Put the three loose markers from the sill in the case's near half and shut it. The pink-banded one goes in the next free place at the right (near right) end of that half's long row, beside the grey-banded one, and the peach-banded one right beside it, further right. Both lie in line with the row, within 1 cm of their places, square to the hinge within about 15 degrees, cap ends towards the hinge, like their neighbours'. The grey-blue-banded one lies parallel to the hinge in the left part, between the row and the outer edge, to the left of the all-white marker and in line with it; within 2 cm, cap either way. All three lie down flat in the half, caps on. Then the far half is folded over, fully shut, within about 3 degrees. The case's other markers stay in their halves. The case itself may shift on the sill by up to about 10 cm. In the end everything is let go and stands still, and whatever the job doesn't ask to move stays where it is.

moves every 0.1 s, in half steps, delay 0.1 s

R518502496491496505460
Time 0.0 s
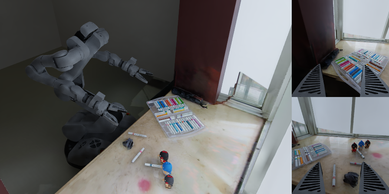C535 R464733526587539471468502405119e320681596 L509728645589533467466499406119e355677701

R535504492481492513460
R559500487469484520460
R572498482460478525460
R575496479453474530467
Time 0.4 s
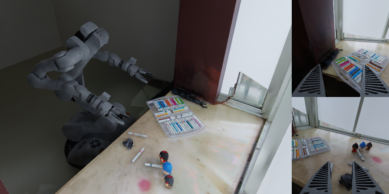C535 R470735523584546471476483404054e323692584 L509728645589533467466499406119e355677701

R574496480448470534491
R563494479451468530500
R555490476453470528500
R542494481464476524500
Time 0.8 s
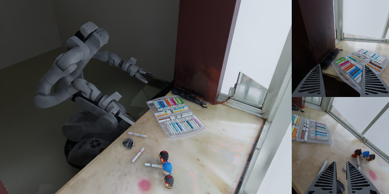C535 R482738520578556471503450413031e338712550 L509728645589533467466499406119e355677701

R532490476470480517500
R527496482471480519500
R526504484470478524500e563510458
R533508480459468534500e588482409
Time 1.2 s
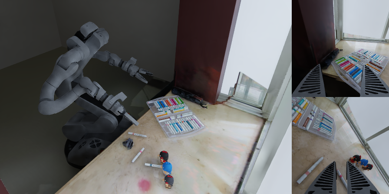C535 R487737516574560471524435428031e352711527 L509728645589533467466499406119e355677701

R541510472448454544500e606442364
R546504456437444548500e598410354
R546492445437442544500
R540494452445440541500
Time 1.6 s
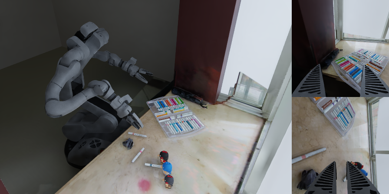C535 R493742513563572472563431465031e367702507 L509728645589533467466499406119e355677701

R533502461450440544500
R528502460455440540500
R528498465460440538500e548446463
R523500464462440537500
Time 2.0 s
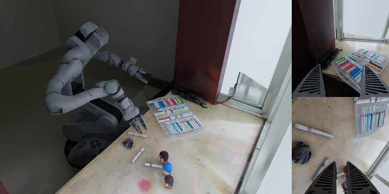C535 R498745507552581473586452519031e378688495 L509728645589533467466499406119e355677701

R523496464466442536500
R523496468470440534500
R531482461471438532500
R527482463473438531500
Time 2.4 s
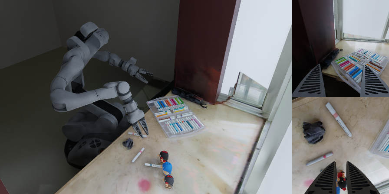C535 R499750503538589474576485563031e389681491 L509728645589533467466499406119e355677701

R531474463476436528500
R527480469480436528500
R515496476484438531500
R510498480486438531500
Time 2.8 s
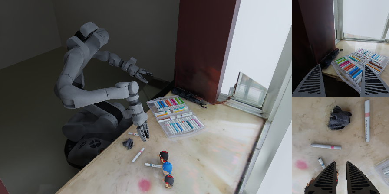C535 R502751496528593476541512591031e404675490 L509728645589533467466499406119e355677701

R508500482488438532500e586468516
R507502485492446526500e573464514
R515486484493458517500
R505494490495466515500
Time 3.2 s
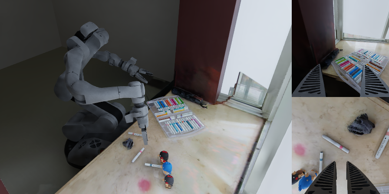C535 R501754493517596478499522597031e419669493 L509728645589533467466499406119e355677701

R507488491496470512500
R519474487496472508500
R517476489499472509500
R512482493500472511500
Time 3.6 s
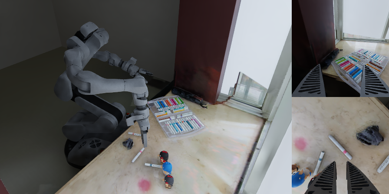C535 R500756490510597479475523594031e425657493 L509728645589533467466499406119e355677701

R505490496500470511500
R499496496499466515500
R494502496502464516500e516442509
R494500494502456518500e514428510
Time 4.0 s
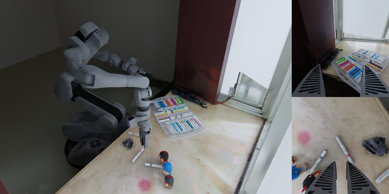C535 R498757488503598480452519586031e428649494 L509728645589533467466499406119e355677701

R504488488502446518500
R495492491506444521500
R481500490506446523500
R480500490505464515500
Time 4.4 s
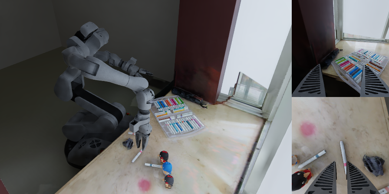C535 R493758485493598483423506563031e429638495 L509728645589533467466499406119e355677701

R478500493505480507500
R485500495501492502500
R496498499e499486503
R501498497e503488503
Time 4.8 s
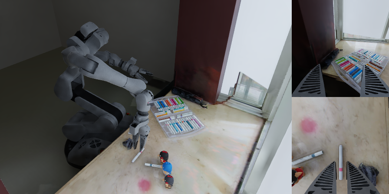C535 R489759484490598484415500552031e428635495 L509728645589533467466499406119e355677701

R508496497
R504496499
R502498499
hold
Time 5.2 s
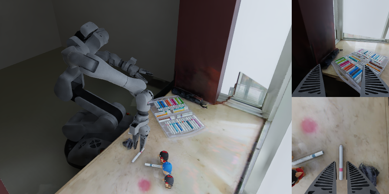C535 R489759484490598484415500552031e429635495 L509728645589533467466499406119e355677701

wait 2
R499514496
R496528495
R490542497
R490546497
R493538498
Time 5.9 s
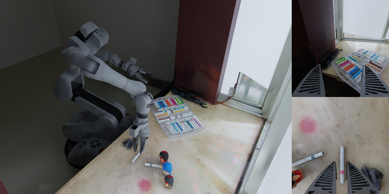C535 R489763483491598483415501552031e429637495 L509728645589533467466499406119e355677701

R494530500
R499522503e508502505
R499518503e508498505
R500510500
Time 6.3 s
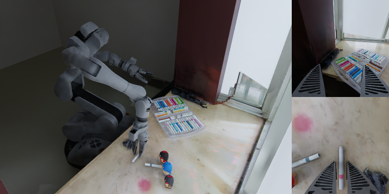C535 R488769482490598484415500553031e430639495 L509728645589533467466499406119e355677701

R502506499
R498506501
R496508501
R494508502501502502476
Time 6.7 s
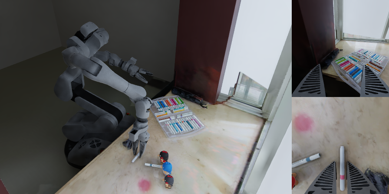C535 R489769482491598483415501552031e430639496 L509728645589533467466499406119e355677701

R497506503501502502476
R497504503500500500492
R495504504
R497504503
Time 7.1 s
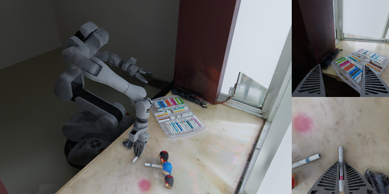C535 R489770482491598483415501553011e431639496 L509728645589533467466499406119e355677701

R497504503
R497504503
R497504503
R497504503
R497504503
R497504503
R497504503
R497504503
R497504503
R497504503
R498482505
R498460507
R508438540503514497500
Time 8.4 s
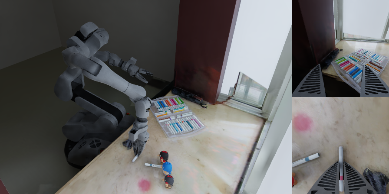C535 R488768483491598483415501552011e430638496 L509728645589533467466499406119e355677701

R518428572504528492500
R529436598505542485500
R529452609505554483500
R516472596507552489500
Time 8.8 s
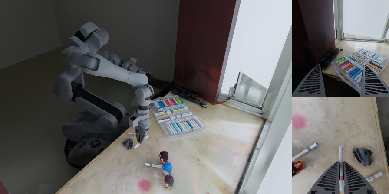C535 R494755500496599490430505571011e431634497 L509728645589533467466499406119e355677701

R501490578506544494500e519514510
R503496567504538494500e517498513
R518486568504536492500
R527482569505536492500
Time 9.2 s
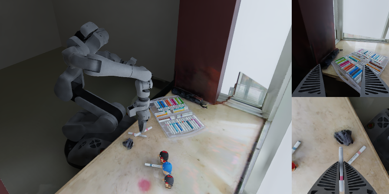C535 R495752518499600496456503590011e434636499 L509728645589533467466499406119e355677701

R531484574507538491500
R531488587509546490500e509466514
R537486602509552490500e509466514
R543484614511556490500
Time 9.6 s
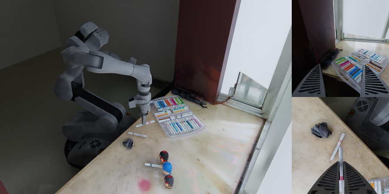C535 R499750537503600503487498599011e436633501 L509728645589533467466499406119e355677701

R539492620514560491500
R536496623517564494500
R534500624518564496500
R533504626520564497500e523536511
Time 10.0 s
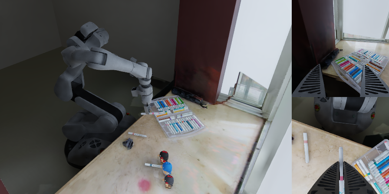C535 R506748562511599511531486594011e439631503 L509728645589533467466499406119e355677701

R527512628523566500500e529550515
R521526624527568505500
R523532623527568505500
R518538602524560506500
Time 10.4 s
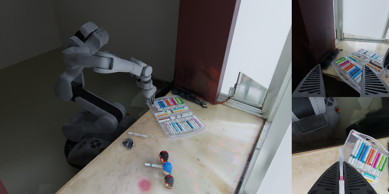C535 R513749588519596522571471564011e444639507 L509728645589533467466499406119e355677701

R512544581522550507500
R506542551515534505500e512574515
R499542528510518505500e503562508
R496528512505508502500
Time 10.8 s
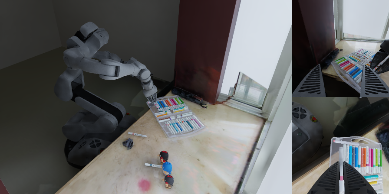C535 R515756602523593528588468536011e449650512 L509728645589533467466499406119e355677701

R501508504
hold
R502500506
R502500506
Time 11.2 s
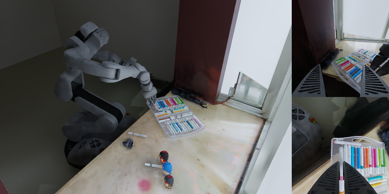C535 R515759602523593528589468533011e449654512 L509728645589533467466499406119e355677701

R502498506
R503498503
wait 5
R503510508497488499500
R507520514493476498500
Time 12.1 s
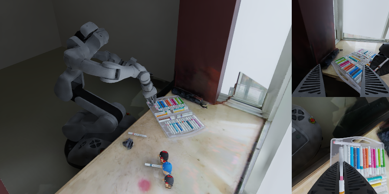C535 R516758603523593529588467534011e450654513 L509728645589533467466499406119e355677701

R503532514491476499500
R505532513493480498500
R498530507496488499500
R497526503
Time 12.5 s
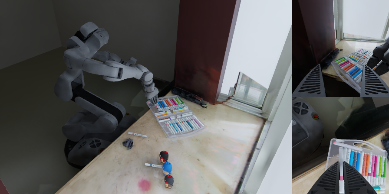C535 R518763607521594528582467547011e452655517 L509728645589533467466499406119e355677701

R497520499
R497516497
R497512497
R499510496
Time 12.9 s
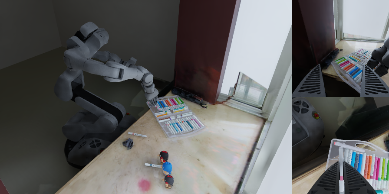C535 R517766607520594528582468548011e453656518 L509728645589533467466499406119e355677701

R498508494498500501510
R498508494498500501510
R498508494498500501508
R498506494
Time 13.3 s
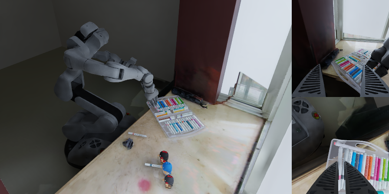C535 R518766608520594528582468548018e453657518 L509728645589533467466499406119e355677701

R497506492
R497506492
R498504494
R499502496
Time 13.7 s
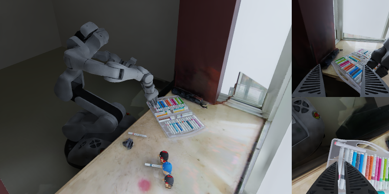C535 R517767607520594528582468548019e453657518 L509728645589533467466499406119e355677701

hold
hold
hold
R498476494
R497454491498498501500
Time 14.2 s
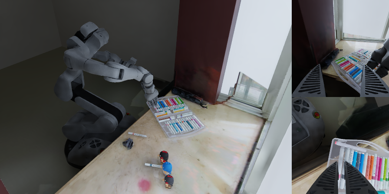C535 R517767607520594527582469548019e453656518 L509728645589533467466499406119e355677701

R485442448491484499513
R471442408484472497513
R462454378482470498508
R461460374485470499500e437464431
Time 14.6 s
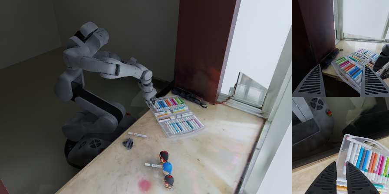C535 R511759593516596522575474561031e448647511 L509728645589533467466499406119e355677701

R459470370485470501500e429480434
R452478368486470503500
R452484366484470504500
R455484370486468503500
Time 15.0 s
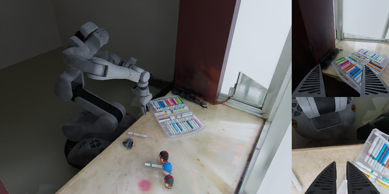C535 R501755566510599513559484579031e435642499 L509728645589533467466499406119e355677701

R458490371486468503500e438506463
R457496369486468503500e442514468
R458508390489472506500
R460512406490474508500
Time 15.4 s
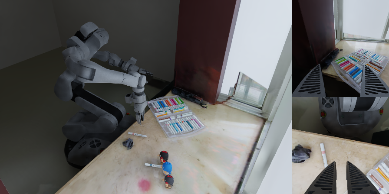C535 R491755540505600504539494592031e424642492 L509728645589533467466499406119e355677701

R478514440493480505500
R489518464495486504500
R495512485499494503500
R496506499e497510499
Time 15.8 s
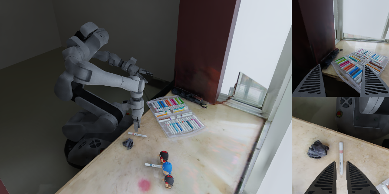C535 R487758527502600499527501596031e422643491 L509728645589533467466499406119e355677701

R499502504
hold
hold
R503496501
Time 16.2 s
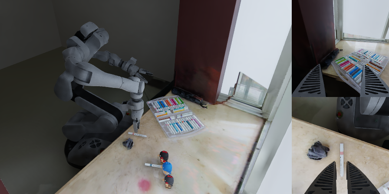C535 R486759527501600499527501596031e421644491 L509728645589533467466499406119e355677701

R503496501
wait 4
R501514502
R501528504
R500540506
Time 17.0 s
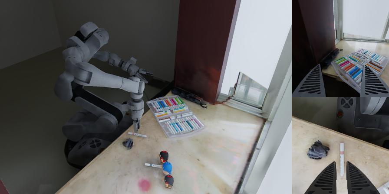C535 R487760527501600499527501596031e422645491 L509728645589533467466499406119e355677701

R499542504
R499536504
R499528504
R499522504
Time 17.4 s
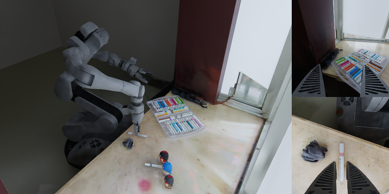C535 R487767528502600499527501596031e423648491 L509728645589533467466499406119e355677701

R499516503
R499512503
R499510503
R499508503
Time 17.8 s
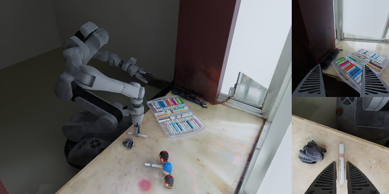C535 R487769528501600499527501596031e423649492 L509728645589533467466499406119e355677701

R501508502
R501506502500500500476
R499504503500500500476
R499504503500500500492
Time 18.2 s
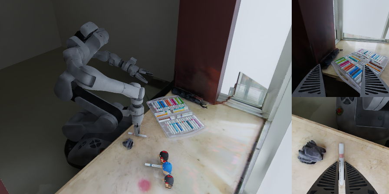C535 R487770528501600499527501596014e424649492 L509728645589533467466499406119e355677701

hold
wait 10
R499480503
R499458504500498500500
R513446536500464494500
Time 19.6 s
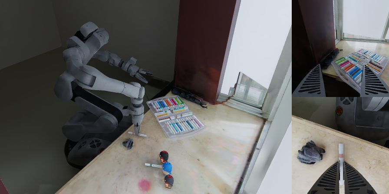C535 R487769529501600499526501596011e424649492 L509728645589533467466499406119e355677701

R526444567502432489500
R533452599502416487500
R535462609500412487500e556504533
R532472618497410486500e564514541
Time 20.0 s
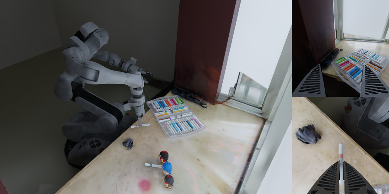C535 R494759543510599502480500598011e430645495 L509728645589533467466499406119e355677701

R519488618494412489500
R521490622493412488500
R525490623491412486500
R521496622489414487500
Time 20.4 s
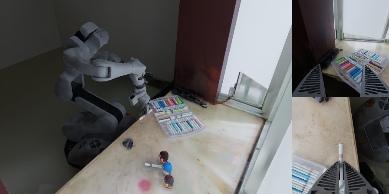C535 R502754566520598507426510566011e443646505 L509728645589533467466499406119e355677701

R523498622486414486500
R522500615484414485500e551454571
R525502610483416483500e543440572
R527498592485426482500
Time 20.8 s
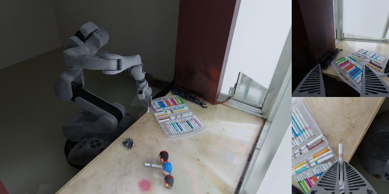C535 R508755589525596510403524510011e454644518 L509728645589533467466499406119e355677701

R520504574486438484500
R512508545490458489500
R507512525494474494500
R507506508497488497500
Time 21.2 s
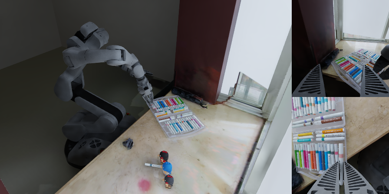C535 R511757602530595513410532471011e458637527 L509728645589533467466499406119e355677701

R504498501
R507496495
R505496496
R505496496
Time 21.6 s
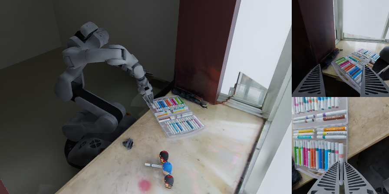C535 R511758603530595514411532467011e459637528 L509728645589533467466499406119e355677701

R505496496
R503498497
R503498497
hold
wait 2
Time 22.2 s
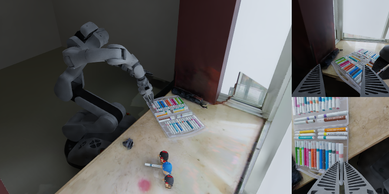C535 R511758603530594513411533467011e459637529 L509728645589533467466499406119e355677701

hold
R507514502
R513528502500502500500
R511538507
R510538509
R504530511
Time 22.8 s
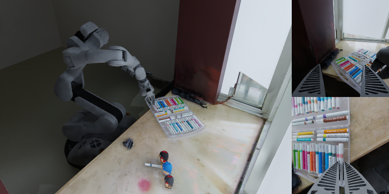C535 R514762602530594512411533468011e459639530 L509728645589533467466499406119e355677701

R500524511
R498520507
R498516507
R498510507
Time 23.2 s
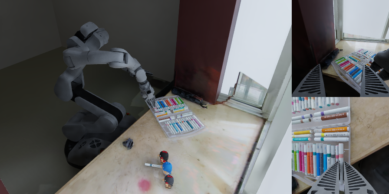C535 R515766603530595512411533468011e460642531 L509728645589533467466499406119e355677701

R498508507
R498506505502500499510
R498506505502500499510
R495506504500500500508
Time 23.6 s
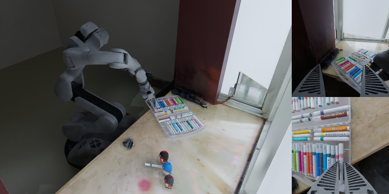C535 R515767603531594513411533469016e460643531 L509728645589533467466499406119e355677701

R495504504
R495504504
R496504506
R497502503
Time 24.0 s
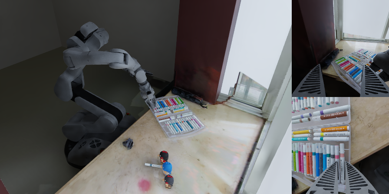C535 R515767603531594513411533469020e460644531 L509728645589533467466499406119e355677701

hold
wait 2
R492482507
R484462510
R463450475506526498513
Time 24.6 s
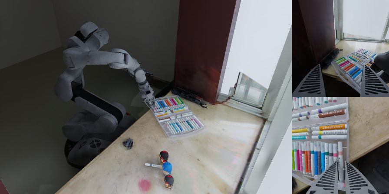C535 R513766604530595513411532469020e460644530 L509728645589533467466499406119e355677701

R442450438512552498513
R441468389515562499507
R454482361515564499500
R467490350515562499500e410518386
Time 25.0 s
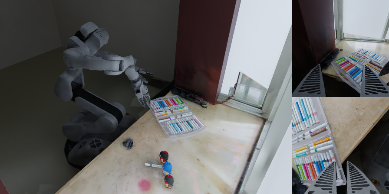C535 R503757591535593510407535504031e452648517 L509728645589533467466499406119e355677701

R474494352516558496500e395496391
R493482356516556492500
R494484353517556494500
R493490351519556493500
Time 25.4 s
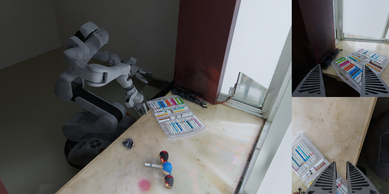C535 R497756562540592505417534543031e431651497 L509728645589533467466499406119e355677701

R495490351519556493500
R498492352519554493500
R500494351518552491500
R503496350518552491500
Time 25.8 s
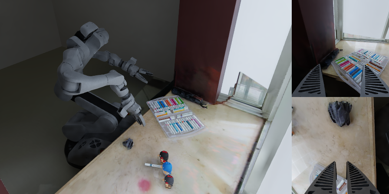C535 R496755533544590501440529575031e403655486 L509728645589533467466499406119e355677701

R505496349520552491500
R509498365516546492500
R508500382514538493500
R509502397514534493500
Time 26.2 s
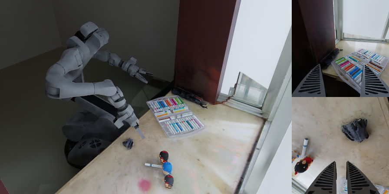C535 R496755506548588496469521593031e385657486 L509728645589533467466499406119e355677701

R516498392514536491500
R549472372515540484500
R557474358517544481500
R541496385515536488500
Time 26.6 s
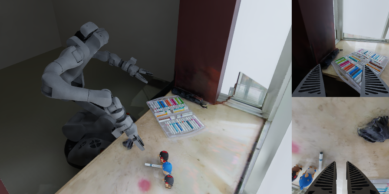C535 R498757483551586493496510599031e381656487 L509728645589533467466499406119e355677701

R528508420511526494500
R526508444507518495500
R523508458505512496500
R518506474503506497500
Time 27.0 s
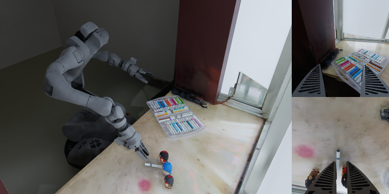C535 R504759468553584490515502599031e385655487 L509728645589533467466499406119e355677701

R517504481501504497500
R515502488
R514500491
R509498495
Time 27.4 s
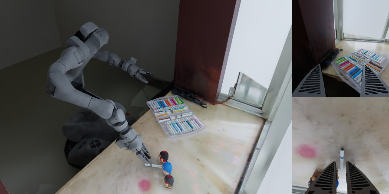C535 R506760464553584490517501598031e387654486 L509728645589533467466499406119e355677701

R506496498e506488498
R504496501e504488499
R516482496
R511488496
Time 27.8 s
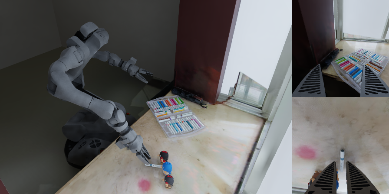C535 R506761464553584490517501599031e388653486 L509728645589533467466499406119e355677701

R506494498
R504494499
R504496499
hold
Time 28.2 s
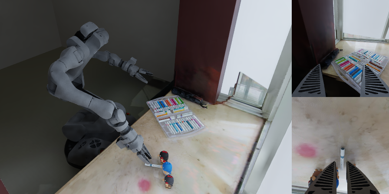C535 R507760464554584490517501599031e388653486 L509728645589533467466499406119e355677701

hold
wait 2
R503510503503502501500
R506520506
R508530505500502500500
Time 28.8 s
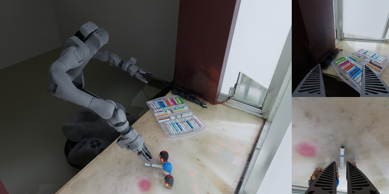C535 R508760464554584490518500598031e389653486 L509728645589533467466499406119e355677701

R508530504
R506528500
R508526499e525494499
R509522501e525492499
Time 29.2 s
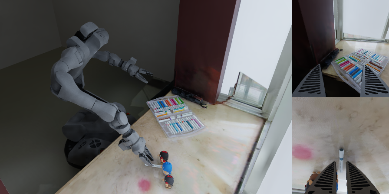C535 R509765464554584489519500598031e392653486 L509728645589533467466499406119e355677701

R515510499
R513506500
R503516501
R503514501
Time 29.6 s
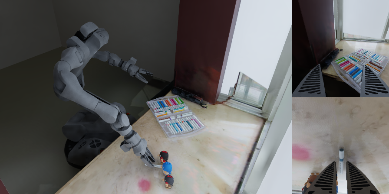C535 R512768464554583489519501598031e396652486 L509728645589533467466499406119e355677701

R503510501
R503506503
R501506504
R501504504500500500476
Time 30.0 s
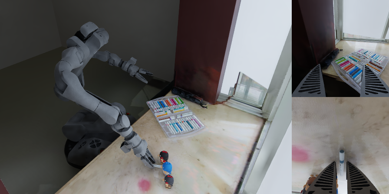C535 R512769464554584489519501598031e397653486 L509728645589533467466499406119e355677701

R501502504500500500477e508492499
R501502502500502500493e508492499
hold
hold
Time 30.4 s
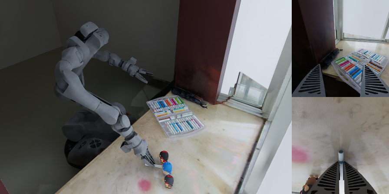C535 R512769464554583489519500598011e398652486 L509728645589533467466499406119e355677701

hold
hold
hold
R486494503501502502500
R476486504501506502500
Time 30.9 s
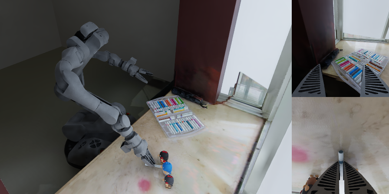C535 R512769464554584489519501598011e397652486 L509728645589533467466499406119e355677701

R468480505500520500500
R465476504501532497500
R459476517501544497500
R460472525501552497500
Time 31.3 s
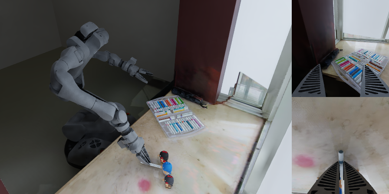C535 R504767465550584480536501593011e390652486 L509728645589533467466499406119e355677701

R460464566501536497500e465502504
R462454595501520497500e460502506
R483450617501500497500
R495458627501488497500
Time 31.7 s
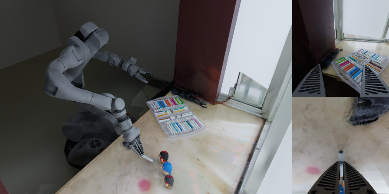C535 R495761480544584469555501583011e383653487 L509728645589533467466499406119e355677701

R505468632501480497500
R515472635501476497500
R523480634500470500500
R527484635501468502500e582460492
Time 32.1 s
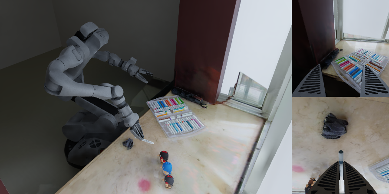C535 R496755506549584477543500590011e387651486 L509728645589533467466499406119e355677701

R532488635501466502500
R537488638500464500500
R537494638500464500500
R536498636501466502500
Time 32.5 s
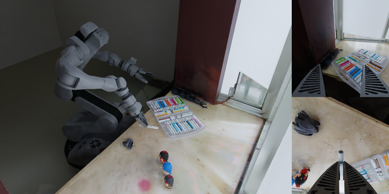C535 R503751533553584488521500598011e405644487 L509728645589533467466499406119e355677701

R540500634501468502500e604502530
R544502633501470502500e603512539
R536512629499474504500
R541508630499476503500
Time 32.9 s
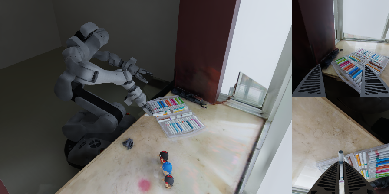C535 R513750560554584500500500600011e426643493 L509728645589533467466499406119e355677701

R546506632500480500500
R548508632500484500500e591530576
R549508631500486500500e584538585
R546516628499486503500
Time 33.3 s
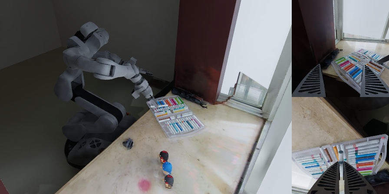C535 R523749585554584507487500599011e445646507 L509728645589533467466499406119e355677701

R549514629501484502500
R552512632500484500500
R553514630500486500500e548540604
R553516630502484499500e537546608
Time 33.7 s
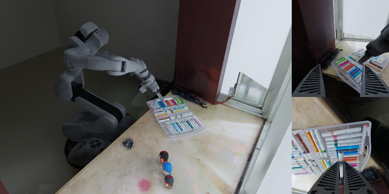C535 R535751610553584511478501598011e458651526 L509728645589533467466499406119e355677701

R541526608502484499500
R536524593500486500500
R526522565500490500500
R516522543502494499500
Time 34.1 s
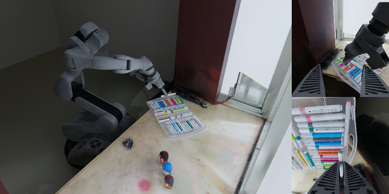C535 R544755629552584517469501595011e463658544 L509728645589533467466499406119e355677701

R506516521
R500510506
hold
hold
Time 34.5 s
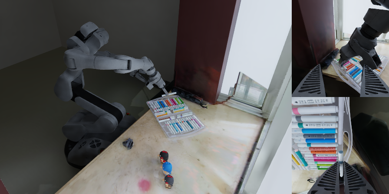C535 R545758633552584518467500594011e463660549 L509728645589533467466499406119e355677701

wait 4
R508514504
R516526509500498500500
R517532511
R516530509
R509526507
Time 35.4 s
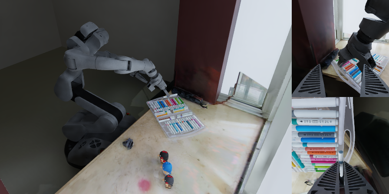C535 R549762635552584519466500594011e463663552 L509728645589533467466499406119e355677701

R504520505
R501516504e495526508
R501512502e493526505
R498510501
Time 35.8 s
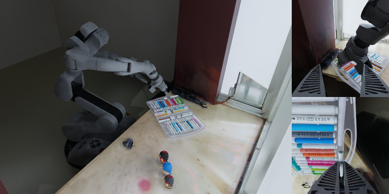C535 R550766636552583519466500594011e462667554 L509728645589533467466499406119e355677701

R499504498
R499502498500500500510
R498500501500500500510
R498500501500500500508
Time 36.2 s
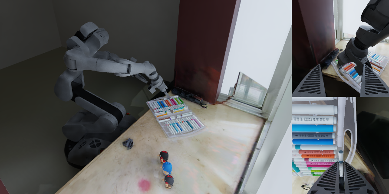C535 R550767636552583519466500594015e462669555 L509728645589533467466499406119e355677701

hold
hold
hold
hold
R500478494500502500500
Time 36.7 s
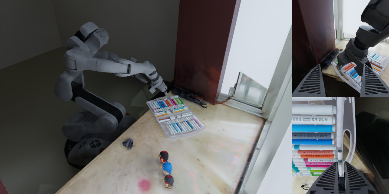C535 R550767636552583519466500594019e462668554 L509728645589533467466499406119e355677701

R500456489502504499500
R507450459520534501500
R513454429537562502500
R508472399547574502500
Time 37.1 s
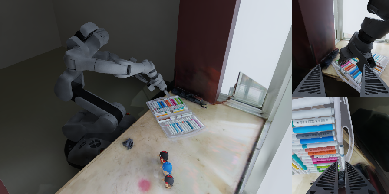C535 R550760631554582518481492598019e461669546 L509728645589533467466499406119e355677701

R504484388553578504500e435576385
R505492377557578505500e420584397
R499502373557576505500
R499502368557576505500
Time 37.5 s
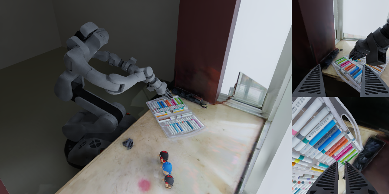C535 R551755609562577517532456584019e449681525 L509728645589533467466499406119e355677701

R501502372559574504500
R500506370561570504500
R498510371563570503500e396570470
R495516368563568503500e396570482
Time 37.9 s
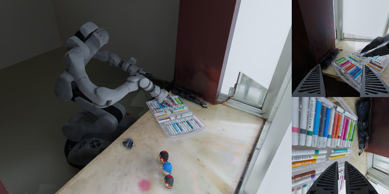C535 R553752584569570515564430532019e431694514 L509728645589533467466499406119e355677701

R487528375566566506500
R489528376568564505500
R490526378567562503500
R486534384570558505500
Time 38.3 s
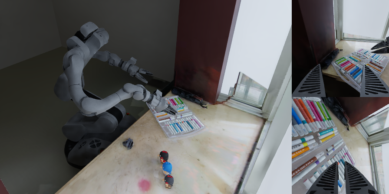C535 R555751558576563514564431465019e413706513 L509728645589533467466499406119e355677701

R487538388572556504500
R489540400572554504500
R491538410573552503500
R495536432566544502500
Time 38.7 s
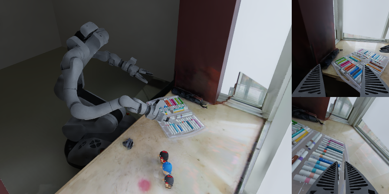C535 R554754534581556514539464415019e402715520 L509728645589533467466499406119e355677701

R495536451558536502500
R498528471541524502500
R500524483525516499500
R502512493513508500500e503510525
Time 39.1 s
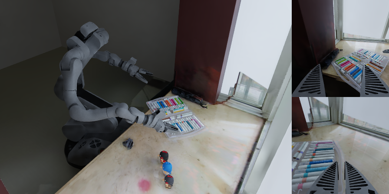C535 R554759525584552515519497402019e400720529 L509728645589533467466499406119e355677701

R501506497
hold
hold
hold
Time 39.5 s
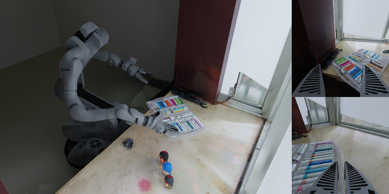C535 R554760524584552515517501401019e400721532 L509728645589533467466499406119e355677701

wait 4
R509508501
R518518502
R519518506
R515518505
R511516507
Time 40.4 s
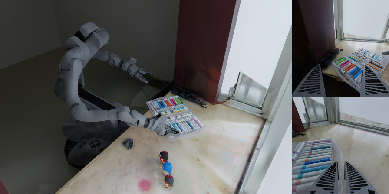C535 R556765523584552514516501401019e402721533 L509728645589533467466499406119e355677701

R507512508
R505506507
R505506507
R505504507
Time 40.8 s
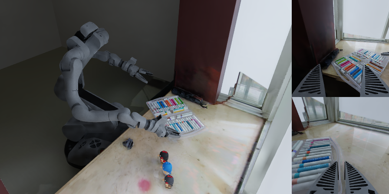C535 R556768523584552514516501401019e403721533 L509728645589533467466499406119e355677701

R503502509
R503498509499498498495
R503498508499498498495
R503500508500498500492
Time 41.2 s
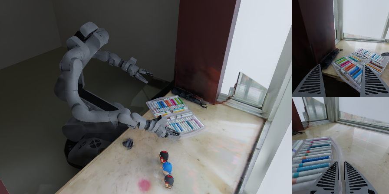C535 R557768524585552514516501401016e403721534 L509728645589533467466499406119e355677701

R501500508500498500493
R502498506500498500495
R502498506500498500496
R501498504
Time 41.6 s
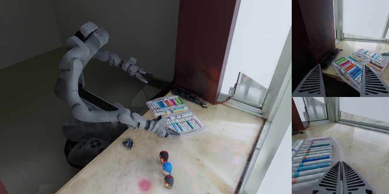C535 R557768524584552514516501401002e403721533 L509728645589533467466499406119e355677702

R501498504
hold
R501498502500500500505
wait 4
R501484497492500496500 L500496500507506495460
R501470496485500495500 L501492497511514490460
R496450495475500490500 L505486492522526484460
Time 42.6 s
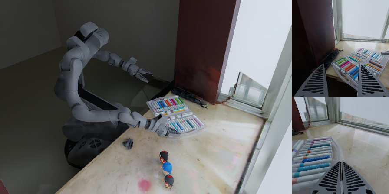C535 R557765524585551513517497401002e402721533 L509727645589531466463502407087e356677703

R494436494466500487500 L509480488530532476462
R486414503453500483500 L519472476534540471472
R483400511446502481500 L525468468538544469495
R475394532441502479500 L534464460540546469500
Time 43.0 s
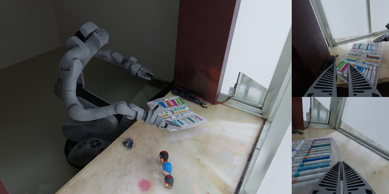C535 R557749525590543500515468406002e396722531 L512723643583526451445529422035e363677713

R471392544439502477500 L541462453539546467500
R465400563441500477500 L547462449539546467500
R464406572441500477500 L549462446539546467500
R462418584441500477500 L552462443539546467500
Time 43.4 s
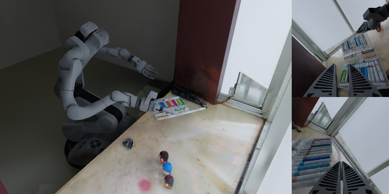C535 R551728537596524485507430429002e389722530 L520717636570526434435561454036e382682726

R462424588442502476500e501504508 L553462440539546467500
R460438595442502476500e507508519 L556464442540548464500
R460450602442502476500 L556468442540548464500
R461468603440502475500 L554472444540546464500
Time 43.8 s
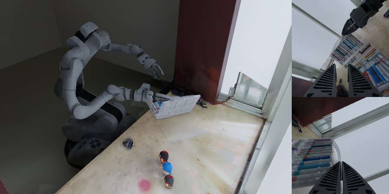C535 R542714558598499481493406466002e389723532 L530711625553532421443582495036e411681735

R461482603440502475500 L550476444541546466500
R464498596446502479500e502520559 L544482450539542467500
R468510588450502480500e487522571 L540486458537540467500
R468522582460502485500 L530490466529532475500
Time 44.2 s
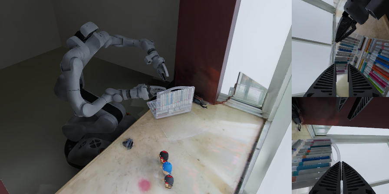C535 R534711579596475486476403507002e391725539 L539709614536544418465588532036e440670736

R471524572467500486500 L527488475522524479500
R480518545475502490500e480510550 L520496478512512487500e543480483
R484516531483502493500e471510549 L519498481504504494500e526514489
R488514519493500498500 L514486484
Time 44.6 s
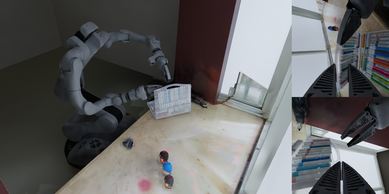C535 R530714592593464492468410528002e390727549 L542710609529552419480586548036e453659732

R495508508 L514486497
L505498502
R499502496
R499502496
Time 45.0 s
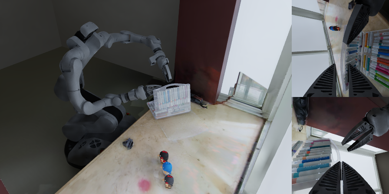C535 R529715594593464493467410529002e388728551 L544708607529551419481586547036e455661731

R499502496
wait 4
L506510487500504500500
L512518474502508499500
L521506469501506496500e537518480
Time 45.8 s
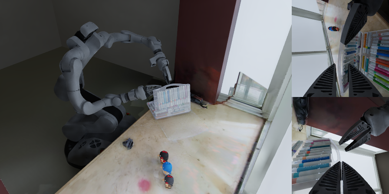C535 R528715594593463493467410529002e387728552 L544713606527552419480585548036e457661730

L526492467498504494500e527556482
L515492465
L513490472
L508498482499500498491e509542488
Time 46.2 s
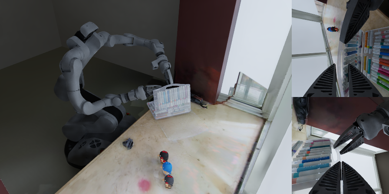C535 R528715593593463493467410529002e387728552 L547715600526551418482586548036e462666727

L508500487499500498491e504542488
L504498488498500501491
L500502494
hold
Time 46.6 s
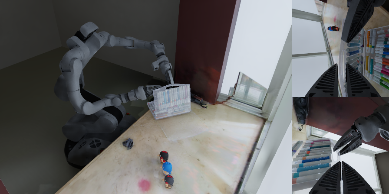C535 R528716593593463493467410529002e387728552 L548715598526551418483586548023e464671725

hold
hold
hold
R500500500500500500514
R500500500500500500514
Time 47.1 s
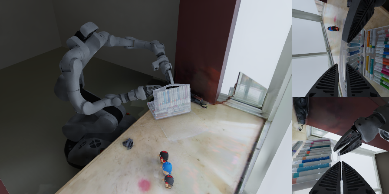C535 R528716593593463493467410529004e387728552 L548715598526551418483586548022e464671725

R500500500500500500510
L499496498
hold
hold
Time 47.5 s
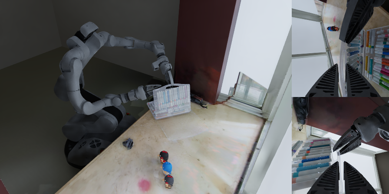C535 R528715593593463493467410529014e387728552 L548716598526552418483586549022e464672725

hold
R492506507
R482510515
R466510523
R454502527e444502539
R439482503507498502500e418498515 Le497516497
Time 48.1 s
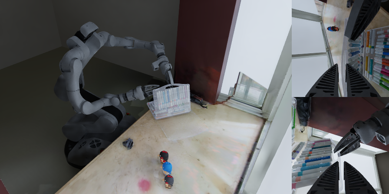C535 R524717596593463493467410530014e383728553 L548715598526552418483586549022e464672725

R425480480519496510500 Le497516497
R424476438533496516500 L495508510499500498500
R428480411545496518500 L493514522499500498500
R434488399552498520500e389456445 L485524535497500499500
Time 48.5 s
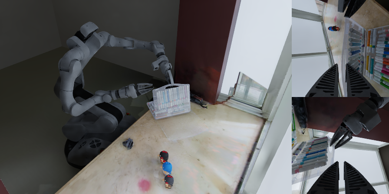C535 R511713589595472489474404512015e367725548 L548715599527550418483586547022e462673726

R440486392553500517500e389448453 L483530547496500499500
R442498410548500515536 L475552560496502499500
R450496416540502511536 L471562568494502500500
R464494434528504507519 L468574571492500503500
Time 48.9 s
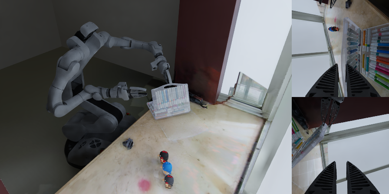C535 R500712567598490481485404477039e349716538 L545719608527546415486589544022e455674729

R474494456518502504500e462468484 L469578568492500503500
R488496479509502501500 L472582563492500501500
R493498498 L474580558491500499500
R498496501 L478582551491498499500
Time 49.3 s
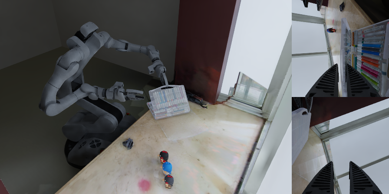C535 R496711560597495478487407466049e343711534 L540733621527541413488591539022e446681731

L481582547491498499500
R500496500 L486576537492500501500
R500496500 L491566529492500501500
R500496500 L496552518494498500500
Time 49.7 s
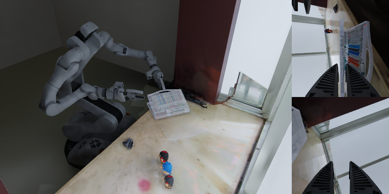C535 R496711560597495478487407466049e343711534 L537749630528536411489593534022e442689728

L496546512e507502495
L496538508496500499508e515492499
L503536514499498498508
L507526508
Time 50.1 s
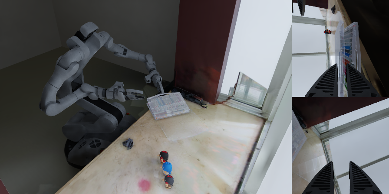C535 R496711560597494478487407466049e343711534 L535758632528533410489595531027e444691727

L503522503
L503516501e512496498
L503514501e515492499
L506506504
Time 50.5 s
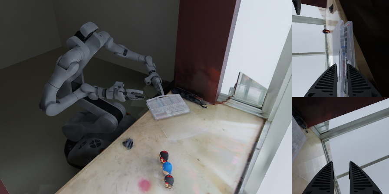C535 R496711560597494478487407466049e343711534 L535762632528533410489595531029e445691726

L506502504
L505500502
L504500501
hold
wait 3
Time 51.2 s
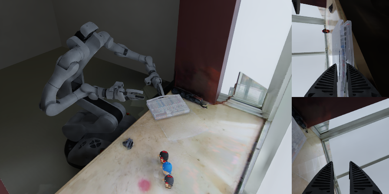C535 R496711560597494478487407466049e343711534 L536762633528533410489595531029e446690727

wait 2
L499500509
L497500516
L488502526
L482506532
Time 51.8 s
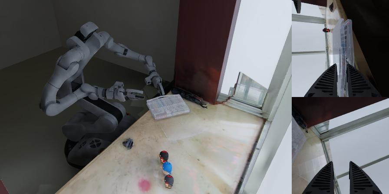C535 R496711560597494478487407466049e343711534 L536761635530532410489595530029e446689727

L477502542501502502521e503470514
L475500549501502502521e504462516
L477488555503502501511
L475476556
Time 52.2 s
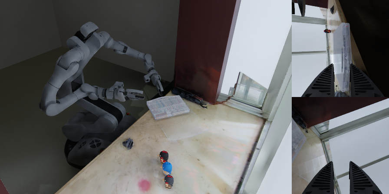C535 R496711560597494478487407466049e343711534 L534759643529531410490595529049e445684730

L474474541
L475478524
L482490509
L485504501e505484502
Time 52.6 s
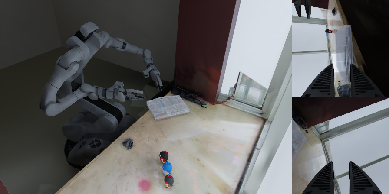C535 R496711560597494478487407466049e343711534 L532753650530531410490595530049e443678733

L491506499e507488502
L494504500
L494504500
L496504499
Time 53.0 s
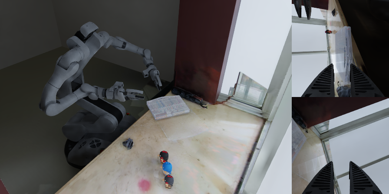C535 R496711560597494478487407466049e343711534 L531753651529532410490595530049e443676733

L496502499
L496502499
hold
hold
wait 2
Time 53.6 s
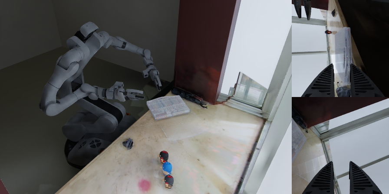C535 R496711560597494478487407466049e343711534 L530754650528532410489595530049e443676733

hold
hold
hold
hold
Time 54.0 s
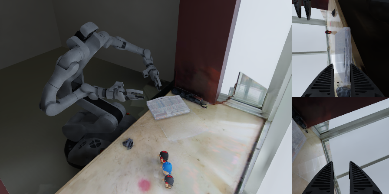C535 R496711560597494478487407466049e343711534 L530753650528532410489595530049e443676733

hold
hold
hold
hold
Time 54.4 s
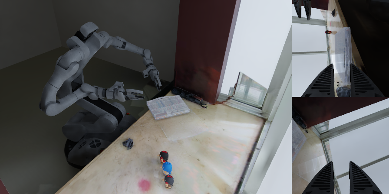C535 R496711560597494478487407466049e343711534 L530753650528532410489595530049e443676733

hold
hold
hold
hold
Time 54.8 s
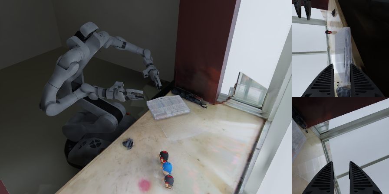C535 R496711560597494478487407466049e343711534 L530753650528532410489595530049e443676733

done
